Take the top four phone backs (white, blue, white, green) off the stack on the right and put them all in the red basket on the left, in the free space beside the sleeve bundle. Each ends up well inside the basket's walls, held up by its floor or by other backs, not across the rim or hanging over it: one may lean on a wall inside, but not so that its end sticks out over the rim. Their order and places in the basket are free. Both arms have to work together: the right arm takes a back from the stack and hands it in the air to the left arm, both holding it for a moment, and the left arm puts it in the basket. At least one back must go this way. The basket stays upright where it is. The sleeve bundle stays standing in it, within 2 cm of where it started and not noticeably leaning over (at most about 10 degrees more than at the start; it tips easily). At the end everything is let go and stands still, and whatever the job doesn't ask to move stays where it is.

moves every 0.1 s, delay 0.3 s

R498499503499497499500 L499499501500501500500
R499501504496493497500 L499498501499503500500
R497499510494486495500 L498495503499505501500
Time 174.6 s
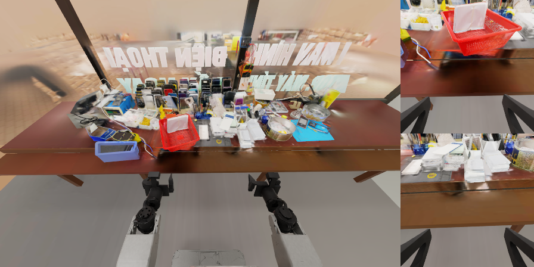C546 R580657324499536593600504500089e576645166 L458656325499535594600501500089e464645165 E500547

R496496515493482494500 L497493505499507502500
R495493520493478491500 L496490507498509502500
R495492522492475490500 L494486509499511502500
R493492523491473489500e585493557 L493482511499513502500
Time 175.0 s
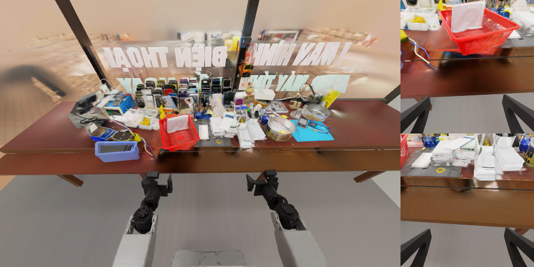C546 R577656326487541590599502513089e584646169 L457656325503536593600502496089e461645166 E500547

R493494524490470487500e592485567 L493482511498514502500
R493492527490467485500e598476579 L492482512498515503500
R493491529489464483500e601466590 L491481512498515503500
R494491532489461481500e601455601 L490482512498515503500
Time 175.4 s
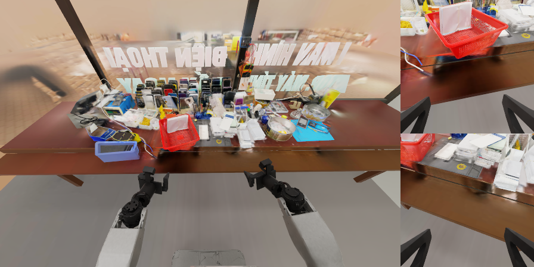C546 R573653332468549581592496539089e605647183 L455651327518539590598502480089e447645170 E500547

R496491534489458479500e597445610 L489483512498515503500
R499490536490456477500e590437616 L490484512498515503500
R502490538491454475500e580431621 L490484512498515504500
R504491540492452472500e569427625 L490484512498515504500
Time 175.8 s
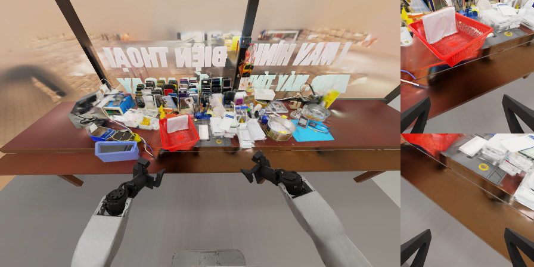C546 R566652337452557566576491564089e624643200 L453644331536542584591504459089e429643179 E500547

R505491542492449470500e556425628 L489483512498515503500
R508491542493450469500e545427624 L488482513498515503500
R513492540494453470500e537431615 L492488510499509503500e471484521
R516492540495453469500e528432612 L492488510499509503500
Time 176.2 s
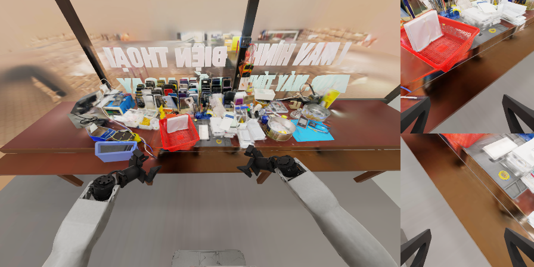C546 R560650342442565549555487582089e636635219 L450639334552546572580504440089e412637189 E500547

R519493538495457469500e522437603 L497494505499506501500
R520492540496455468500e514439602 L495492507498509502500
R522493537497460470500e509444591 L495493506499506501500
R520492540498456468500e501446592 L493489508499509502500
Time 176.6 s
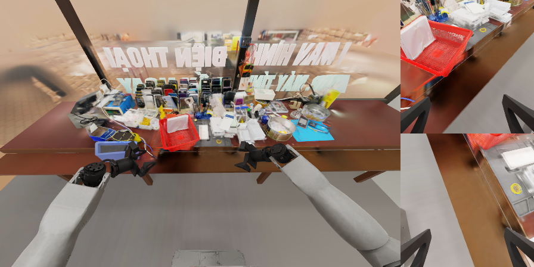C546 R556650347439571534533483593089e641629234 L447634337561549563570505429089e400631197 E500547

R518492542500452466500e491446596 L491486510499512502500
R515491545501449465500e482446598 L490484511497515503500
R513491548503446464500e475446598 L486480515498514504500
R511490550505444463500e469445598 L487479514499514503500
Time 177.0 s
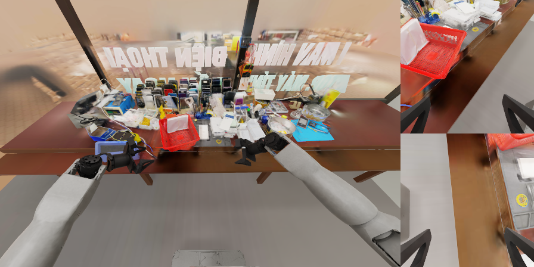C546 R554650351442579520507481598089e642622249 L445631338568550554560503420089e394625204 E500547

R507490551506441462500e464444596 L489480513499514502500
R507490553508440461500e461443593 L489482513498514503500
R506489555510439461500e459442589 L490483513499512503500
R506488556512438461500e458442584 L490482512499511502500
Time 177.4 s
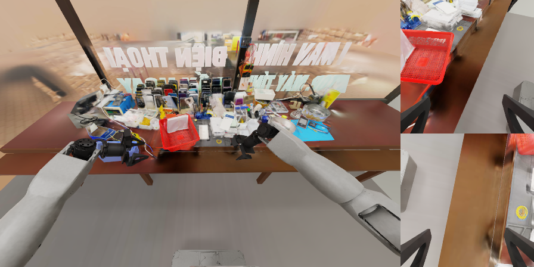C546 R553650356451587506476480595089e639615263 L441625342576554536542502409089e385616216 E500547

R505488555512441462500e459443576 L491484511500509502500
R505487554513444465500e461445569 L493487509500507502500
R505486549512452469500e467449558 L496491507500505501500
R505486543510460474500e473454548 L497494505499503501500
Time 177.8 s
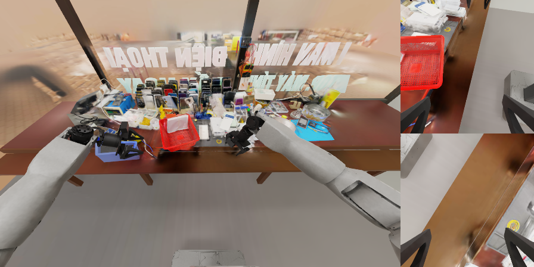C546 R551651362468595497441483579089e633608277 L438620345580556521525500403089e381609227 E500547

R506486534508472481500e481464534 L498497504
R505486525505484488500e488475522 L500499502e497495503
R504488516503495495500 Le497496501
R503495507
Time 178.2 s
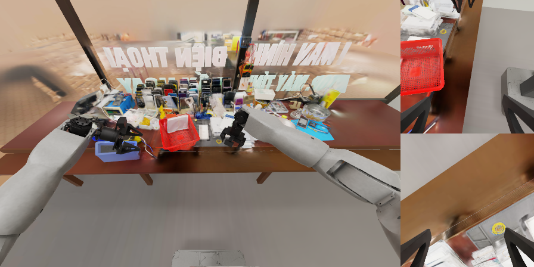C546 R551651371492600497412494547089e626598290 L437617347581556515518500402089e381607232 E500547

R506501502
R505503501
R505503501
R505502501
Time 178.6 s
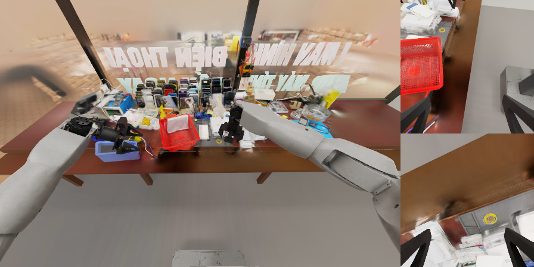C546 R550647376499600501407499537089e623592295 L437618346581557514518499402089e380606233 E500547

R505502501
R505503501
R504502501
R502501501
hold
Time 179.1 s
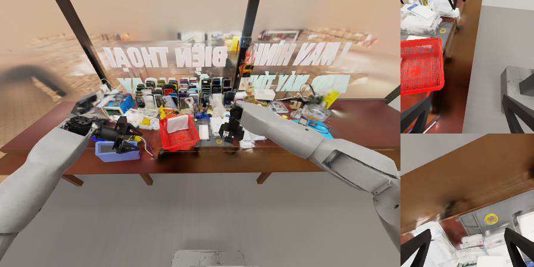C546 R550647376499600500407499537089e623592295 L437617347581557514518500402089e380606233 E500547

hold
B505500500
B510500500
B515500500
B518500499
B519500500
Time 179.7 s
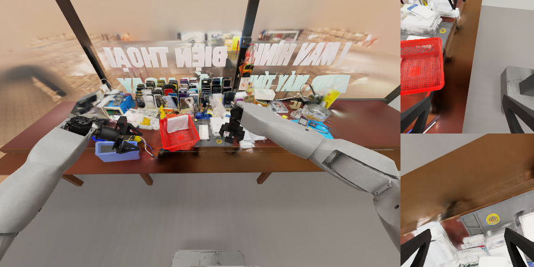C546 R551648376499600500407499538089e623593295 L437617347581557514518500402089e380606233 E500547

B520500500
B520500500
B520500500
B519500500
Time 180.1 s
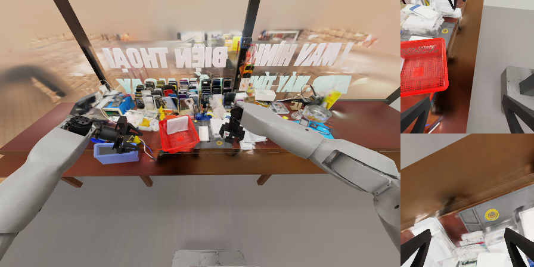C547 R544647376499600500407499537089e617592295 L430617345581557515519500402089e375605231 E500547

B519500500
B519500500
B519500500
B519500500
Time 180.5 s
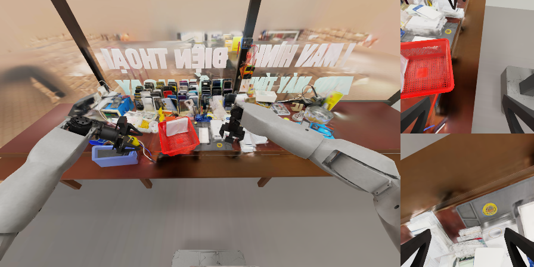C546 R545646376499600500407499538089e618591295 L431615347581557515518500402089e375604233 E500547

B520500500
B520500500
B520500500
B520500500
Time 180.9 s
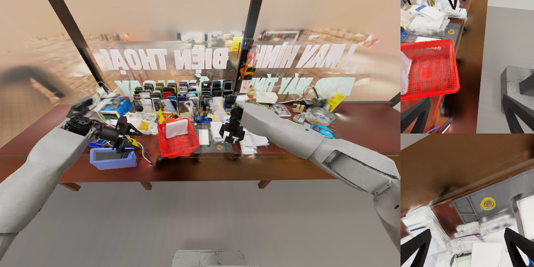C546 R547647375499600500408499538089e619591294 L432616346581557514517500402089e375604233 E500547

B519500500
B519500500
B519500500
B519500500
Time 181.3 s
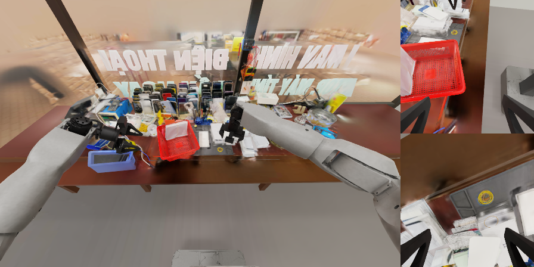C546 R543647376499600500408499539089e614592294 L429616349581557513516500401089e370605236 E500547

B519500500
B519500500
B520500500
B520500500
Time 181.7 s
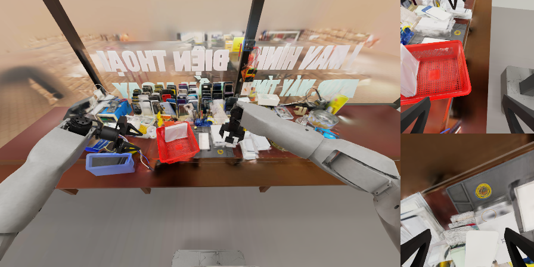C545 R546641382499600500407499537089e619586301 L432610352581557515518500402089e376599238 E500547

B520500500
B520500500
B519500500
B519500500
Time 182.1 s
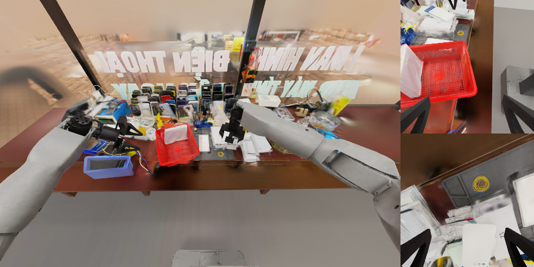C546 R544647380499600500407499538089e616592298 L430616351581557514517500402089e373605237 E500547

B519500500
B519500500
B519500500
B520500500
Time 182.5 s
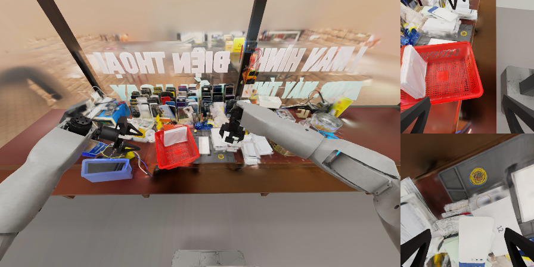C546 R544646376499600500407499537089e616591295 L430615347581557515518500402089e373604233 E500547

B520500500
B520500500
B519500500
B519500500
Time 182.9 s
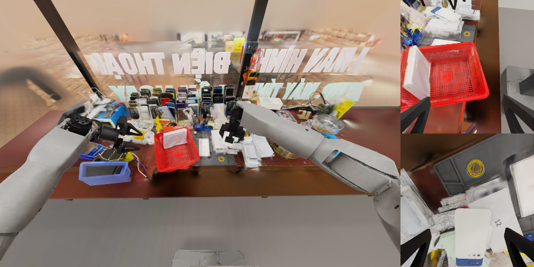C547 R548648376499600500407499538089e621593295 L434617346581557514518500402089e378606233 E500547

B519500500
B519500500
B520500500
B515500500
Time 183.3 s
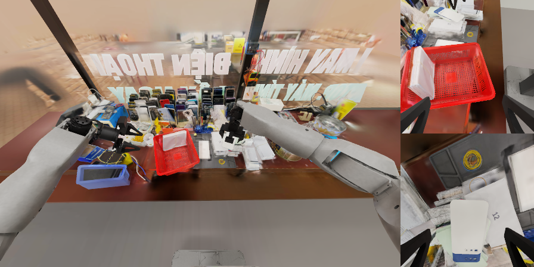C546 R544645378499600500407499538089e617590297 L430615349581557514518500402089e374603235 E500547

B510500500
B505500500
hold
hold
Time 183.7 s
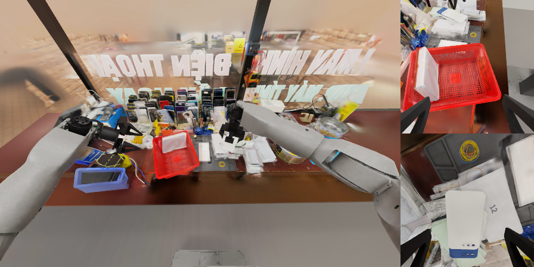C546 R546645376500600500407499538089e618590295 L432614347581557514518500402089e375603233 E500547

hold
R500504498
R500508496500501500500
R500516493500503500500
R501523491500504500500e505499497
R501530491e504500497
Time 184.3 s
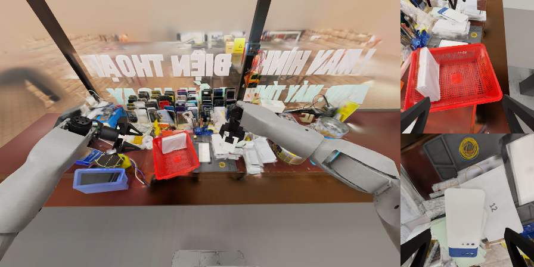C546 R546646376500600500408500538089e618590294 L432614346581557514518500402089e375603233 E500547

R502529494499502500500
R500521500
R501519500
R499516499
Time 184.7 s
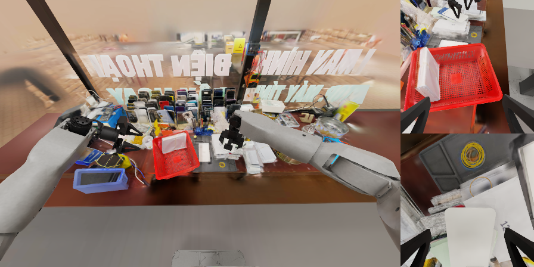C546 R546657372500600499409500541089e619592293 L432614346581557514518500402089e375603233 E500547

R497513498
R498506499
R498502500
hold
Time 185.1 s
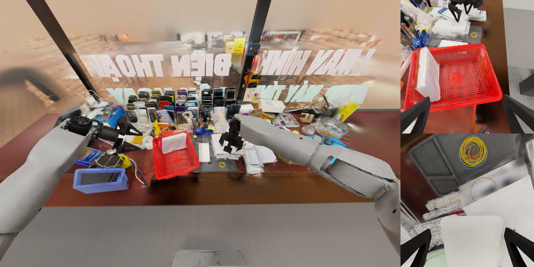C546 R547662372500600500410500543089e619594292 L432614346581557514518500402089e375603233 E500547

hold
R499499500500499500462 L503501501500501499500
R499499500500499500462 L506501502
R499499501500500500475 L513502504501501497500
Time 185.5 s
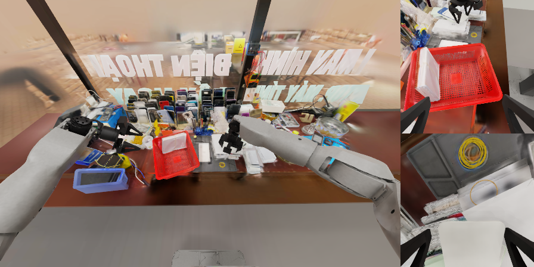C546 R547664372500600500410500543089e618594292 L432614346581557514518500402089e375603233 E500547

R499499500500500500481 L518503505501501496500
R499490500500500500481 L525505506501502495500e510510509
R499481500500500500481 L528506507501502494500e512511511
R498465500501502503490 L532504510502503493500
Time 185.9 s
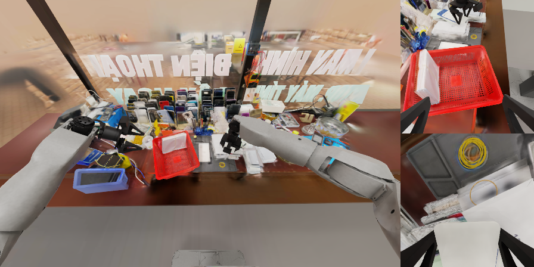C546 R547664372500600500410500543071e618594292 L434615347582556514517499401089e377605234 E500547

R495450501502503507490 L536504511502503492500
R493450501496507514490e516481500 L540505512502503492500
R491457499489511520490e512486500 L542506511502503492500
R489464498486513522490 L541505512502503492500
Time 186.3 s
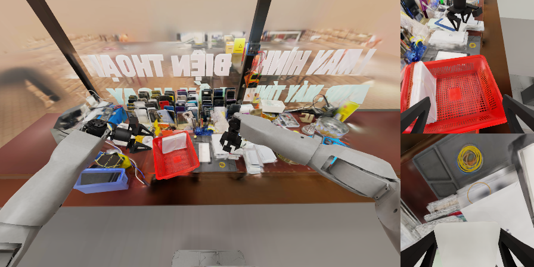C546 R545656371497600499410498544071e620592292 L445618350586549512514500401089e382610238 E500547

R490470497486512521490 L540505512502503492500
R490476494485512521490 L541505511501503492500
R488477494485512521490 L541506511501503492500
R488479494484512521490 L541505511502503492500
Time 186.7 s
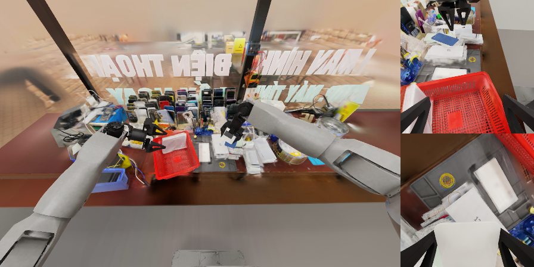C546 R539638370468594488420480557071e624588292 L460621354591539509509500400089e391618244 E500547

R488479495485511522490e506507492 L541505511502503492500
R487481495485511522490e506510490 L541506510502503493500
R488482496485512522490 L541506510501502493500
R486485495485512522490 L542505509501502494500
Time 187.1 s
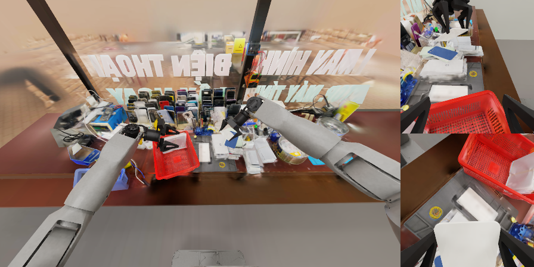C546 R533627368439575476438473574071e625591289 L476623358595529505505501400089e402624250 E500547

R485488493484512522490 L542505509501502494500
R484492493484512522490 L542505509502502494500
R484493493485512522490 L541505508501502494500
R482495492485511522490 L537505506501502496500
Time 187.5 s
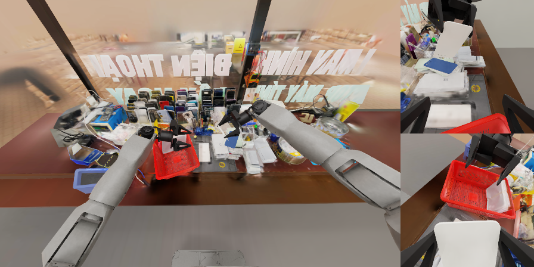C546 R527618367415546476461474588071e626597285 L491626361598521503502502400089e413629255 E500547

R481496492485511522490 L532503505501501497500
R481498493486510521490 L525501503
R481500492487509519490 L520501502
R486501493491506514490 L516502501
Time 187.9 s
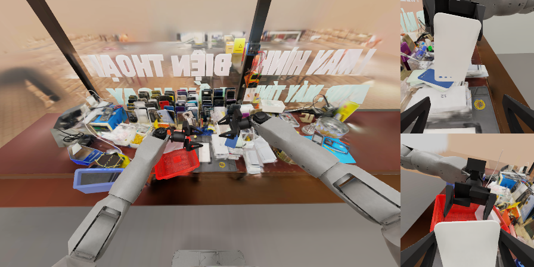C546 R522614367402513487485485598071e626607278 L506629364599515500500503400089e423632259 E500547

R490500494494504510490e489520486 L512502501
R495498498497502505490e492512492 L509501501
R497497499 L508500500
R499498499 L505500500
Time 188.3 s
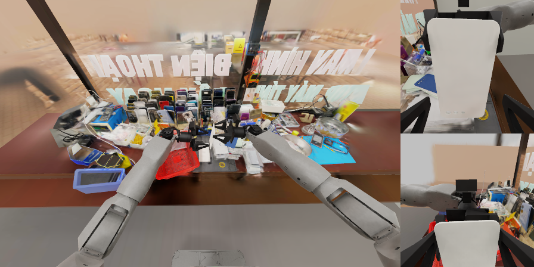C546 R516614364401489498498498600071e622616270 L513630365599514501500504400089e428633261 E500547

R499498499 L503500501
R499497500
R499497500
hold
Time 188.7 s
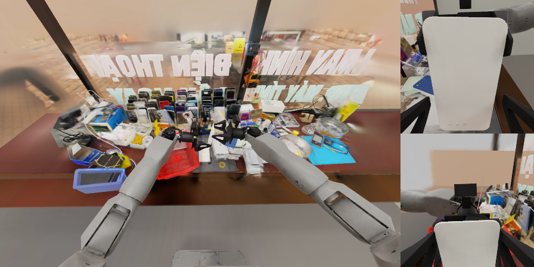C546 R515613364401486500500500600071e621619269 L515630365599513501500504400089e429633261 E500547

hold
L504500500
L506500500
L505500500
L502500500
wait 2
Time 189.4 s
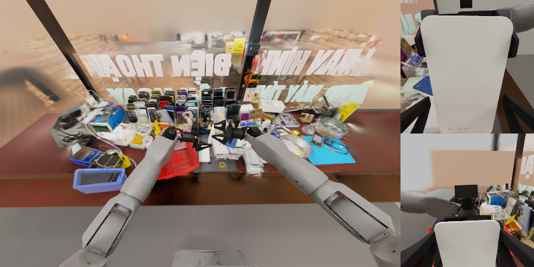C546 R515613364401486500500500600071e621619269 L517630365599514501500504400089e430633262 E500547

hold
L500500500500500500462
L500500500500500500462
L500500500500500500476
L500500500500501500482
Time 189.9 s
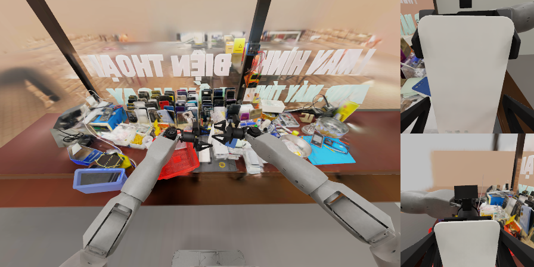C546 R515613364401486500500500600071e621619269 L517630365599513501500504400082e430633262 E500547

L500500500500501500482
L500500501500500500482
hold
hold
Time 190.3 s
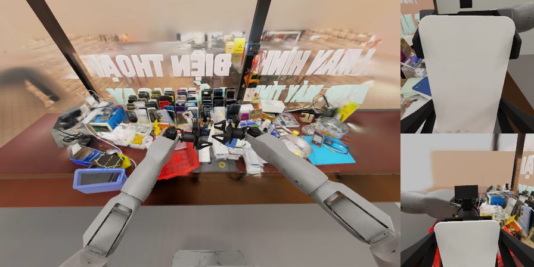C546 R515613364401486500500500600071e621619269 L517630365599514500500504400070e430633262 E500547

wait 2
R501501500500500500520
R501501500500500500520
R510502500500500499517
R518504500501499498500
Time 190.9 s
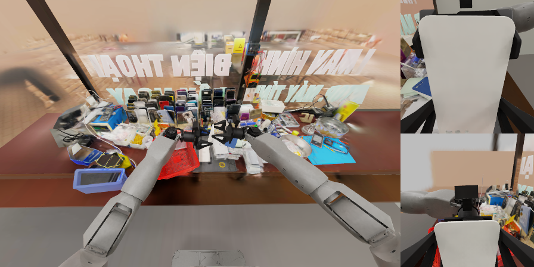C546 R515613364401486500500500600072e621619269 L517630365599514500500504400070e430633262 E500547

R526508505505497492500 L495501498500500503490
R532511510509495486500 L490503496500500505490
R532511517513494481500 L479506493501500510490
R530509519515492479500 L470508491501499515490
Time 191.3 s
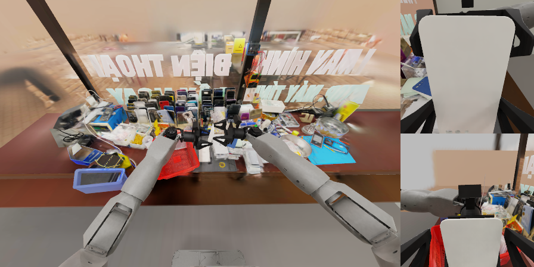C546 R517614363401488497497499600089e622618269 L517630365599514500500504400070e429633262 E500547

R525509519516491478500 L459509489501499520490
R522508518515491478500 L454510487501499522490
R520508518515491478500 L451511487502499523490
R519508518515491478500e496479520 L450509486502499524490
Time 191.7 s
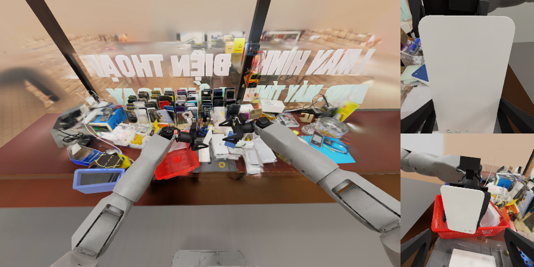C546 R529619368402516486484483597089e626609276 L510633362596529501499505400070e422630261 E500547

R518508518516491479500e495480519 L450508487502499524490
R514509516515491479500 L450507487502499523490
R514510515515490478500 L452509487502499523490
R515508517515490478500 L453511487501499524490
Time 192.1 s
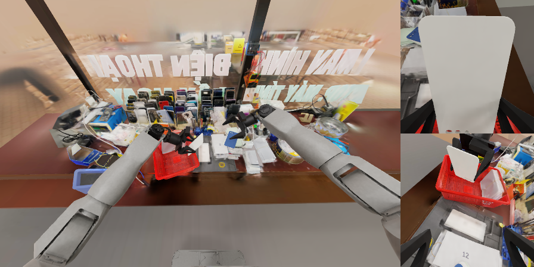C546 R537625374415549481464472589089e625599284 L492638357581558503499506400070e405623257 E500547

R515507517515490479500 L457516489501500524490
R515507516515490479500 L460519492501500524490
R515508516515490478500 L471530497499499523490
R515509516515491478500 L481539500498499522490
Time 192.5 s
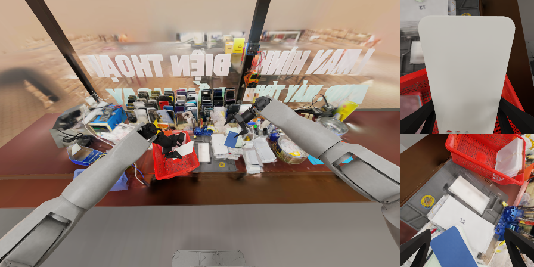C546 R543630380437576484443469576089e624592290 L474644352558581504498506400070e393613254 E500547

R513509515515490478500 L493542503498500517490
R512510515514490479500 L498542505498500514490
R512518514512490478500 L500534506498499510490
R512524514511490478500e490494509 L501527506498499508490
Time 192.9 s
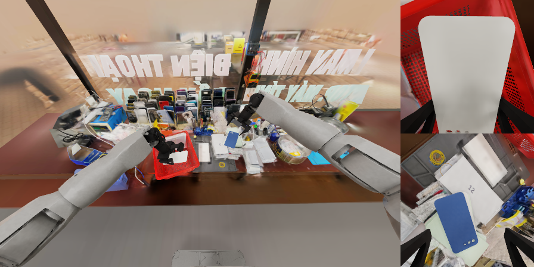C546 R551635386466594495425476561089e622586294 L463659349529596503497504400070e390609256 E500547

R505530508505493484500e486500508 L501519505499499505490
R501531504499497490500 L500515505500500504490
R500524503497499495500 L500512502
R501520501498500497500 L500511502500500502490
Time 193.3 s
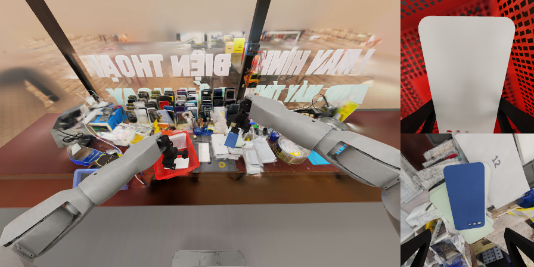C546 R556643391496600509412492547089e619584297 L462673350515599500497500400070e395612260 E500547

R501512499 L500506502
R501507499 L501502501
R502503499
R502502500
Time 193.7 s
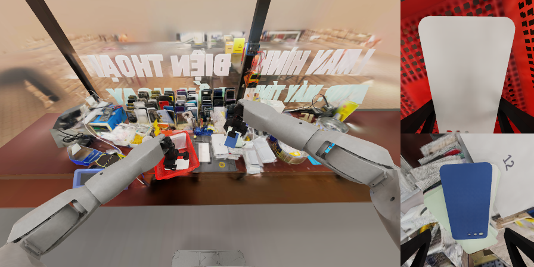C546 R555651392502600507411499545089e614585299 L462678351511599499498499400070e397613261 E500547

R502502500
R501502500
R502502500
R502502500
R502502499
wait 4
R499503501 L500500500500500500520
R499505502499499500500 L500499500500500500520
R498508504498499501500 L500492500500500500517
R496512504497499501500 L500485500
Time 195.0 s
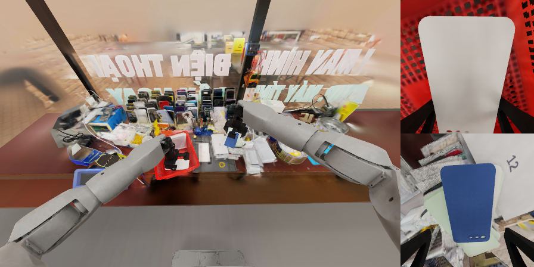C546 R556652392503600507411500545089e614586299 L462678351511599499498499400071e397613262 E500547

R494516503497500502500 L500472499500500497500
R494519502497500502500 L499461499500500494500
R497520500497500501500 L498453497499499487500
R498518499 L498452496500499481500
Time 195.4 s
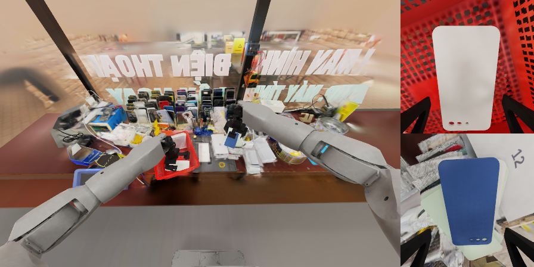C546 R556655394502600504411500545089e611587300 L463675351512599499497500400088e396612262 E500547

R498514499499499501500 L498463493499500481500
R498511499 L497480488498500484500
R499508500499500501500 L500492488498500488500
R499507500 L501496491498500491500e492498489
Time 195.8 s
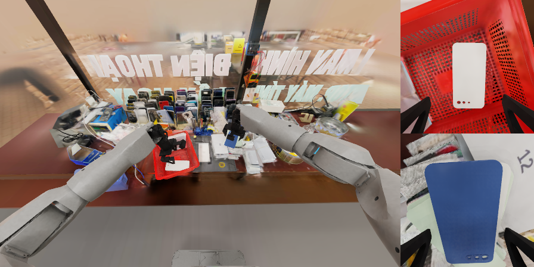C546 R555662394501600501411500545089e607589300 L464654353532595501499501400088e392609259 E500547

R499504500 L500499494499501496500e494497495
R499503500 L497500497
R499503500 L497500499
R499503500
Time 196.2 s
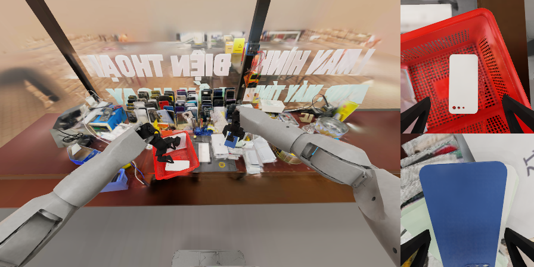C546 R555664394500600500410500545089e606590300 L465649349547588498498499400088e388609255 E500547

R499503500
R499503500
R499503500
R499503500
R499503500
R499503500
R499503500
R499503500
R499503500
R499503500500500500461 L495496500500499498500
R499502500500500500461 L489492499500498495500
R497502499500500501475 L478485497500497492500
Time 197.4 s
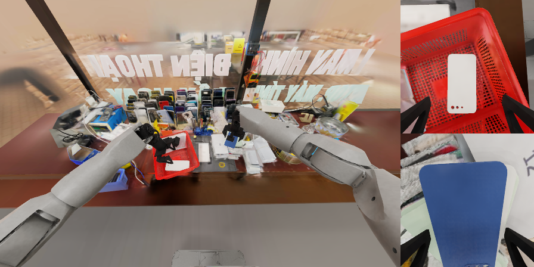C546 R555664394500600500410500544089e606590300 L464649349547588498498499400088e387608254 E500547

R497501498500500501480 L470483494500496490500
R497501498500500501480 L460478492500495487500
R499501499500500501480 L454474491500495485500
R498495499 L451474490500494484500
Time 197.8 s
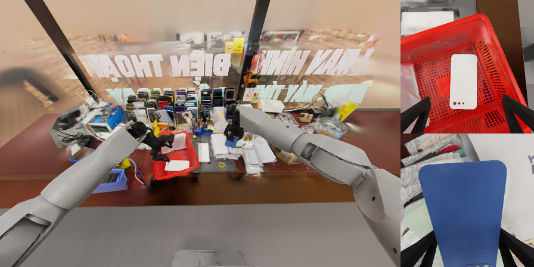C546 R556664394501600500410501545072e606590300 L459643349555584501500501400088e384606250 E500547

R498489498 L450475491500494484500
R496478497501500501490 L451477490499494484500
R497469496503500500490 L451477490499494484500
R497462498506500500490 L458480491499495486500
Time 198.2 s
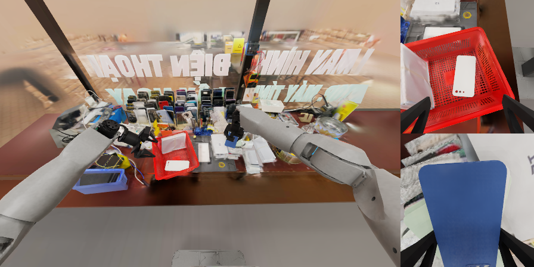C546 R555664394500600500410500544072e607590300 L443629347572569507507503400088e375600239 E500547

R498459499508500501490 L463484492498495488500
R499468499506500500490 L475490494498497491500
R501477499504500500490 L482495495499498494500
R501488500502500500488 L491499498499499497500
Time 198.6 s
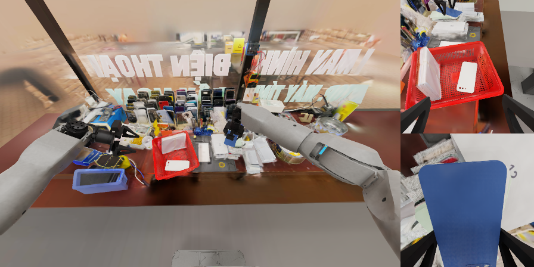C546 R552655391499600504410497544072e612587299 L425616345584552514515502401088e369595230 E500547

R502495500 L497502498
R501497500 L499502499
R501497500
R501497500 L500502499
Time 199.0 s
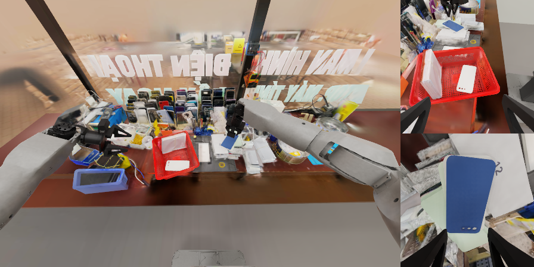C546 R552648391499600509410495544050e616585298 L419613344588545516518501402088e368593227 E500547

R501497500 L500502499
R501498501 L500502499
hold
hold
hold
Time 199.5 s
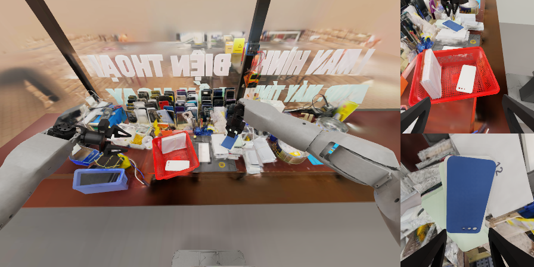C546 R552647391498600509410495544051e616585298 L419614344588545516518500402088e368593227 E500547

R499502500500500499539
R499506499499501499539
R498512499497501498526
R497516498496501497506
R495523497495501497500
R494528496494501497500
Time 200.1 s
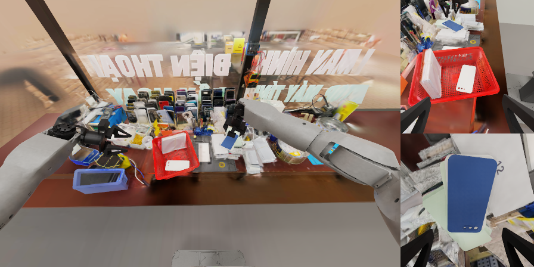C546 R553648391500600509410496544086e616585298 L419614344588545516518500402088e368593227 E500547

R495530496495501498500
R496529497496500500500
R497523498
R499518498
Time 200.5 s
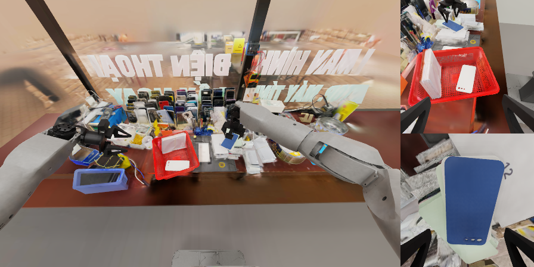C546 R552655391504600503412502547089e610587300 L419614344588545516518500402088e368593227 E500547

R499513499
R498511499
R498507499
R498504499
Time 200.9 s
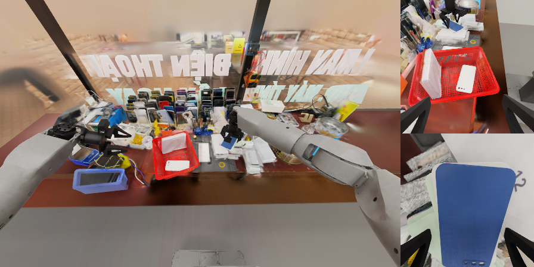C546 R552663391504600501412503547089e607590300 L419614344588545516518500402088e368593227 E500547

R499503499
R498503499
R498503499
R498503499
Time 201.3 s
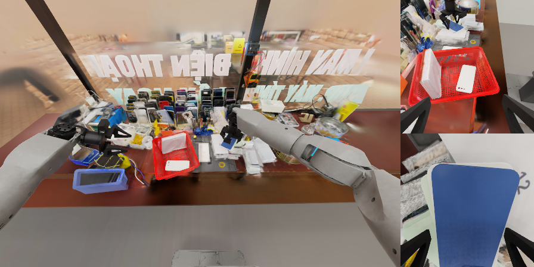C546 R552665391504600501412503547089e606591300 L419614344588545516518500402088e368593227 E500547

R499503499
R498503499
R498503499
R499503499
R499502499
R498503499
R499503499
R499501499499500500462
R499498499499500501462
R497498500500500501475
R497499499500500501479
R498500500500500501479
R498500500500500501479
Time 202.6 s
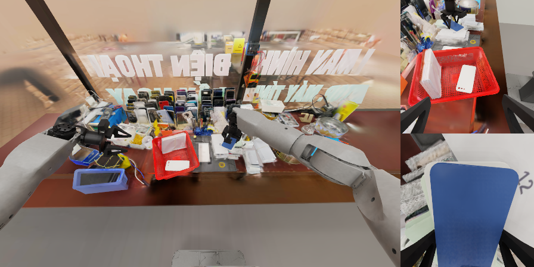C546 R553665390505600500412504547072e606591300 L419614344588545516518500402088e368593227 E500547

R498500500
R498499500
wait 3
R498494500
R499488500
R499477500500500503490
R501467502502500505490
R504463504503501507490
R506465503503501508490
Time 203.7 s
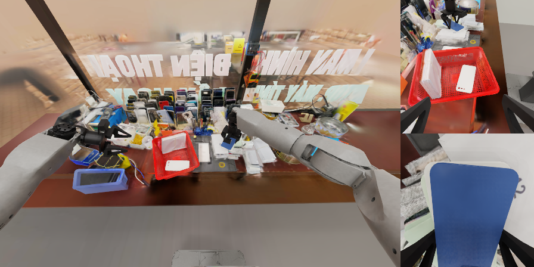C546 R551663389503600499411503546072e607590300 L419614344588545516518500402088e368593227 E500547

R505475502503500507490
R504483501502500505490
R503492500
R501496500
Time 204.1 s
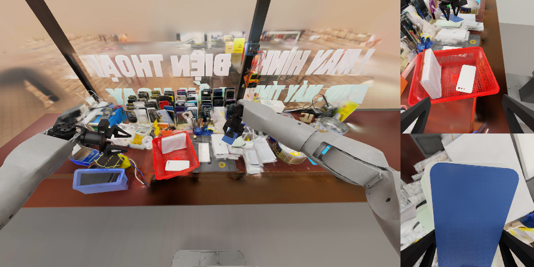C546 R551651390492600502412492547072e613587298 L419614344588545516518500402088e368593227 E500547

R500497500
R499498500
R500499501
R500498501
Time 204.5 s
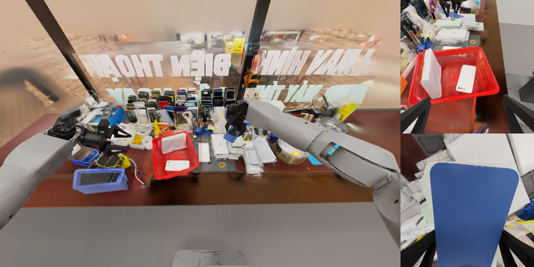C546 R552648390489599503413489547072e616586297 L419614344588545516518500402088e368593227 E500547

R501498501
R501498501
hold
R501498501
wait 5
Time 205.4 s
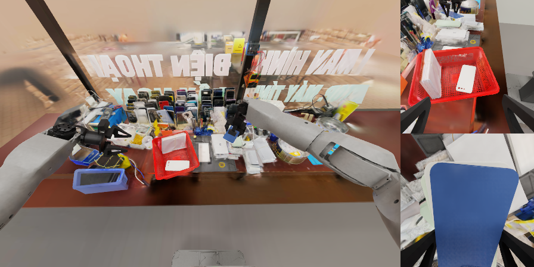C546 R552647390489599503413489547072e616586297 L419614344588545516518500402088e368593227 E500547

R492500497500502500490
R485500493499504500490
R469500486498507501490
R456501479498509501490
R442501473497511501490
R435501469496512501490
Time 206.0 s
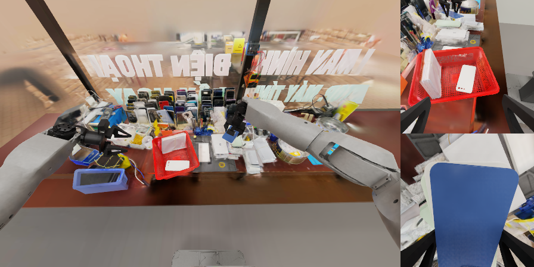C546 R549646389490599503415490551072e615586298 L419614344588545516518500402088e368593227 E500547

R433501468496513501490
R433500468496513501490
R434500469496513501490
R434500469496513501490
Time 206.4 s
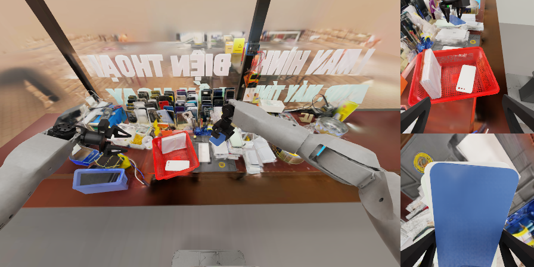C546 R529646380490599502426491567072e608589300 L419614344588545516518500402088e368593227 E500547

R434499469496513501490e464503508
R434499468497513501490e463501508
R434498469497513501490
R433497470497513501490
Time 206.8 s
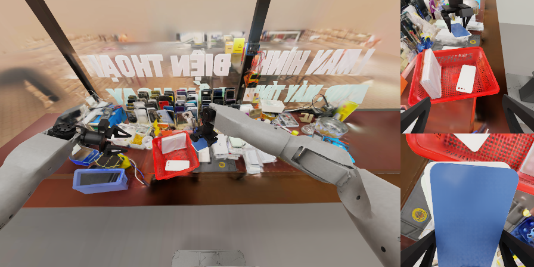C546 R505645369489599498442495581072e596593302 L419614344588545516518500402088e368593227 E500547

R436510473497513500490
R438522473498512499490
R460545485499507497490
R479560493500502495490
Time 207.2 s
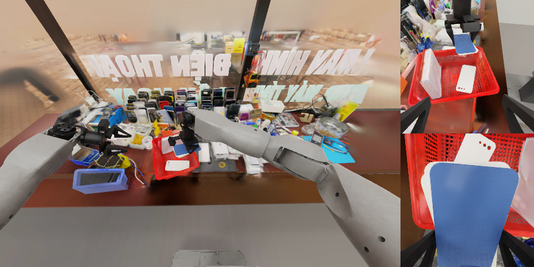C546 R480644357488599497459498591072e580594304 L419614344588545516518500402088e368593227 E500547

R494557500500501495490
R500547502500501496490
R498533500
R498524502
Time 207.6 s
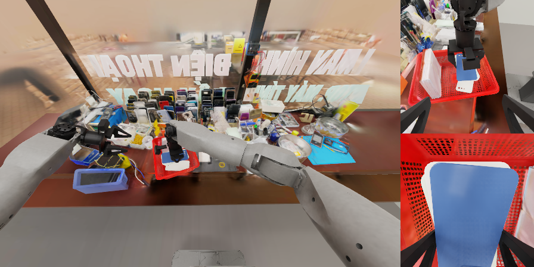C546 R465660353492600498467500594072e565600302 L419614344588545516518500402088e368593227 E500547

R497519499
R498516498
R498510497
R499505498
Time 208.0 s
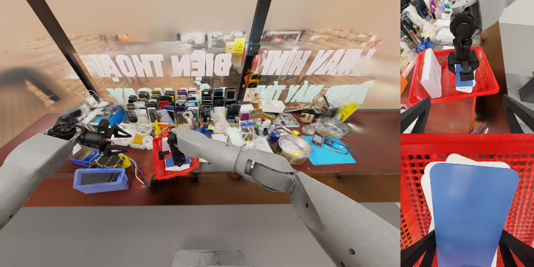C546 R467672355495600498469500595072e561605298 L419614344588545516518500402088e368593227 E500547

R500503499
R500502500
R500502500
hold
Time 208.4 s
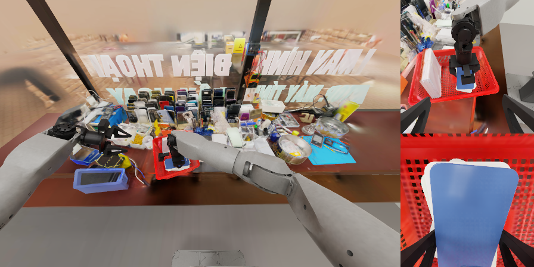C546 R466675354494600497468501595072e560606297 L419614344588545516518500402088e368593227 E500547

R500502499
R499502499
hold
R500500500501500499518
R500500499500500499518
R499492500500500500516
R499485500500500501500
R501471500500500503500
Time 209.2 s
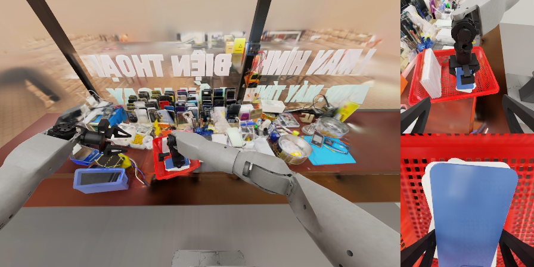C546 R466675354495600498468500595080e560606298 L419614344588545516518500402088e368593227 E500547

R500459498500500505500
R504447498500500507500
R507441497500500509500
R507446492499500510500
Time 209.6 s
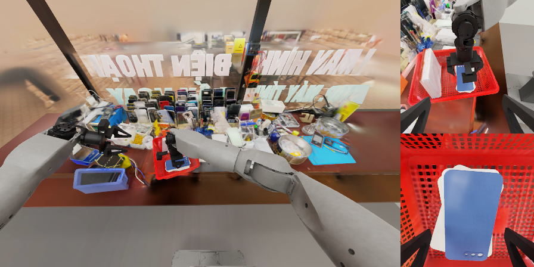C546 R465668353492600498467500594089e562604299 L419614344588545516518500402088e368593227 E500547

R508456490499501510500
R507471490499500508500
R506483490499500506500
R504496493
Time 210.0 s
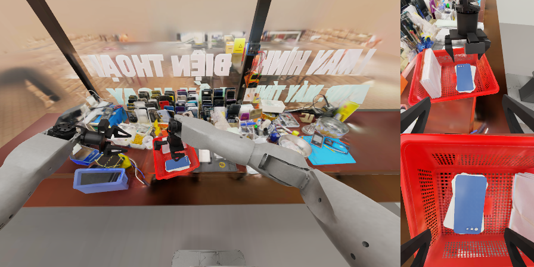C546 R465645351479598498468495594089e572600302 L419614344588545516518500402088e368593227 E500547

R502502496
R501503499
hold
hold
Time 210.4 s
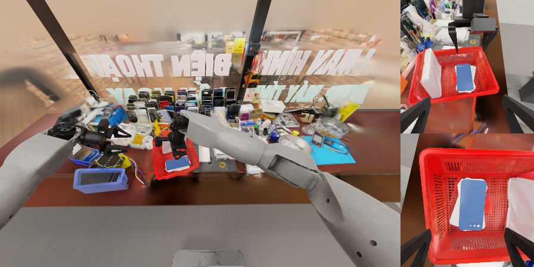C546 R467638348472596497468494594089e577601301 L419614344588545516518500402088e368593227 E500547

hold
hold
hold
hold
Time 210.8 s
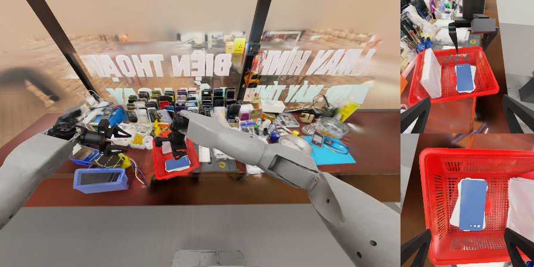C546 R467638348472596497468494594089e578601301 L419614344588545516518500402088e368593227 E500547

hold
hold
hold
hold
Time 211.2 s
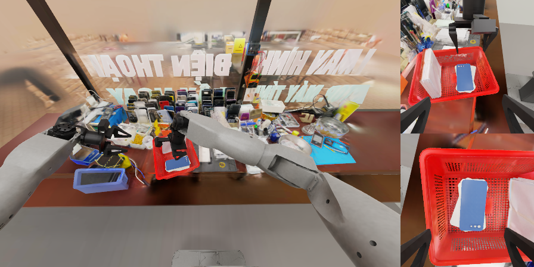C546 R467639348472596497468494594089e578601301 L419614344588545516518500402088e368593227 E500547

hold
hold
hold
hold
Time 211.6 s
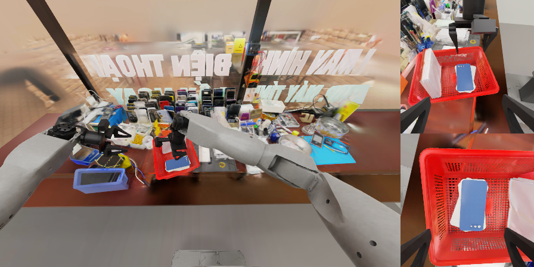C546 R467639348472596497468494594089e578601301 L419614344588545516518500402088e368593227 E500547

done
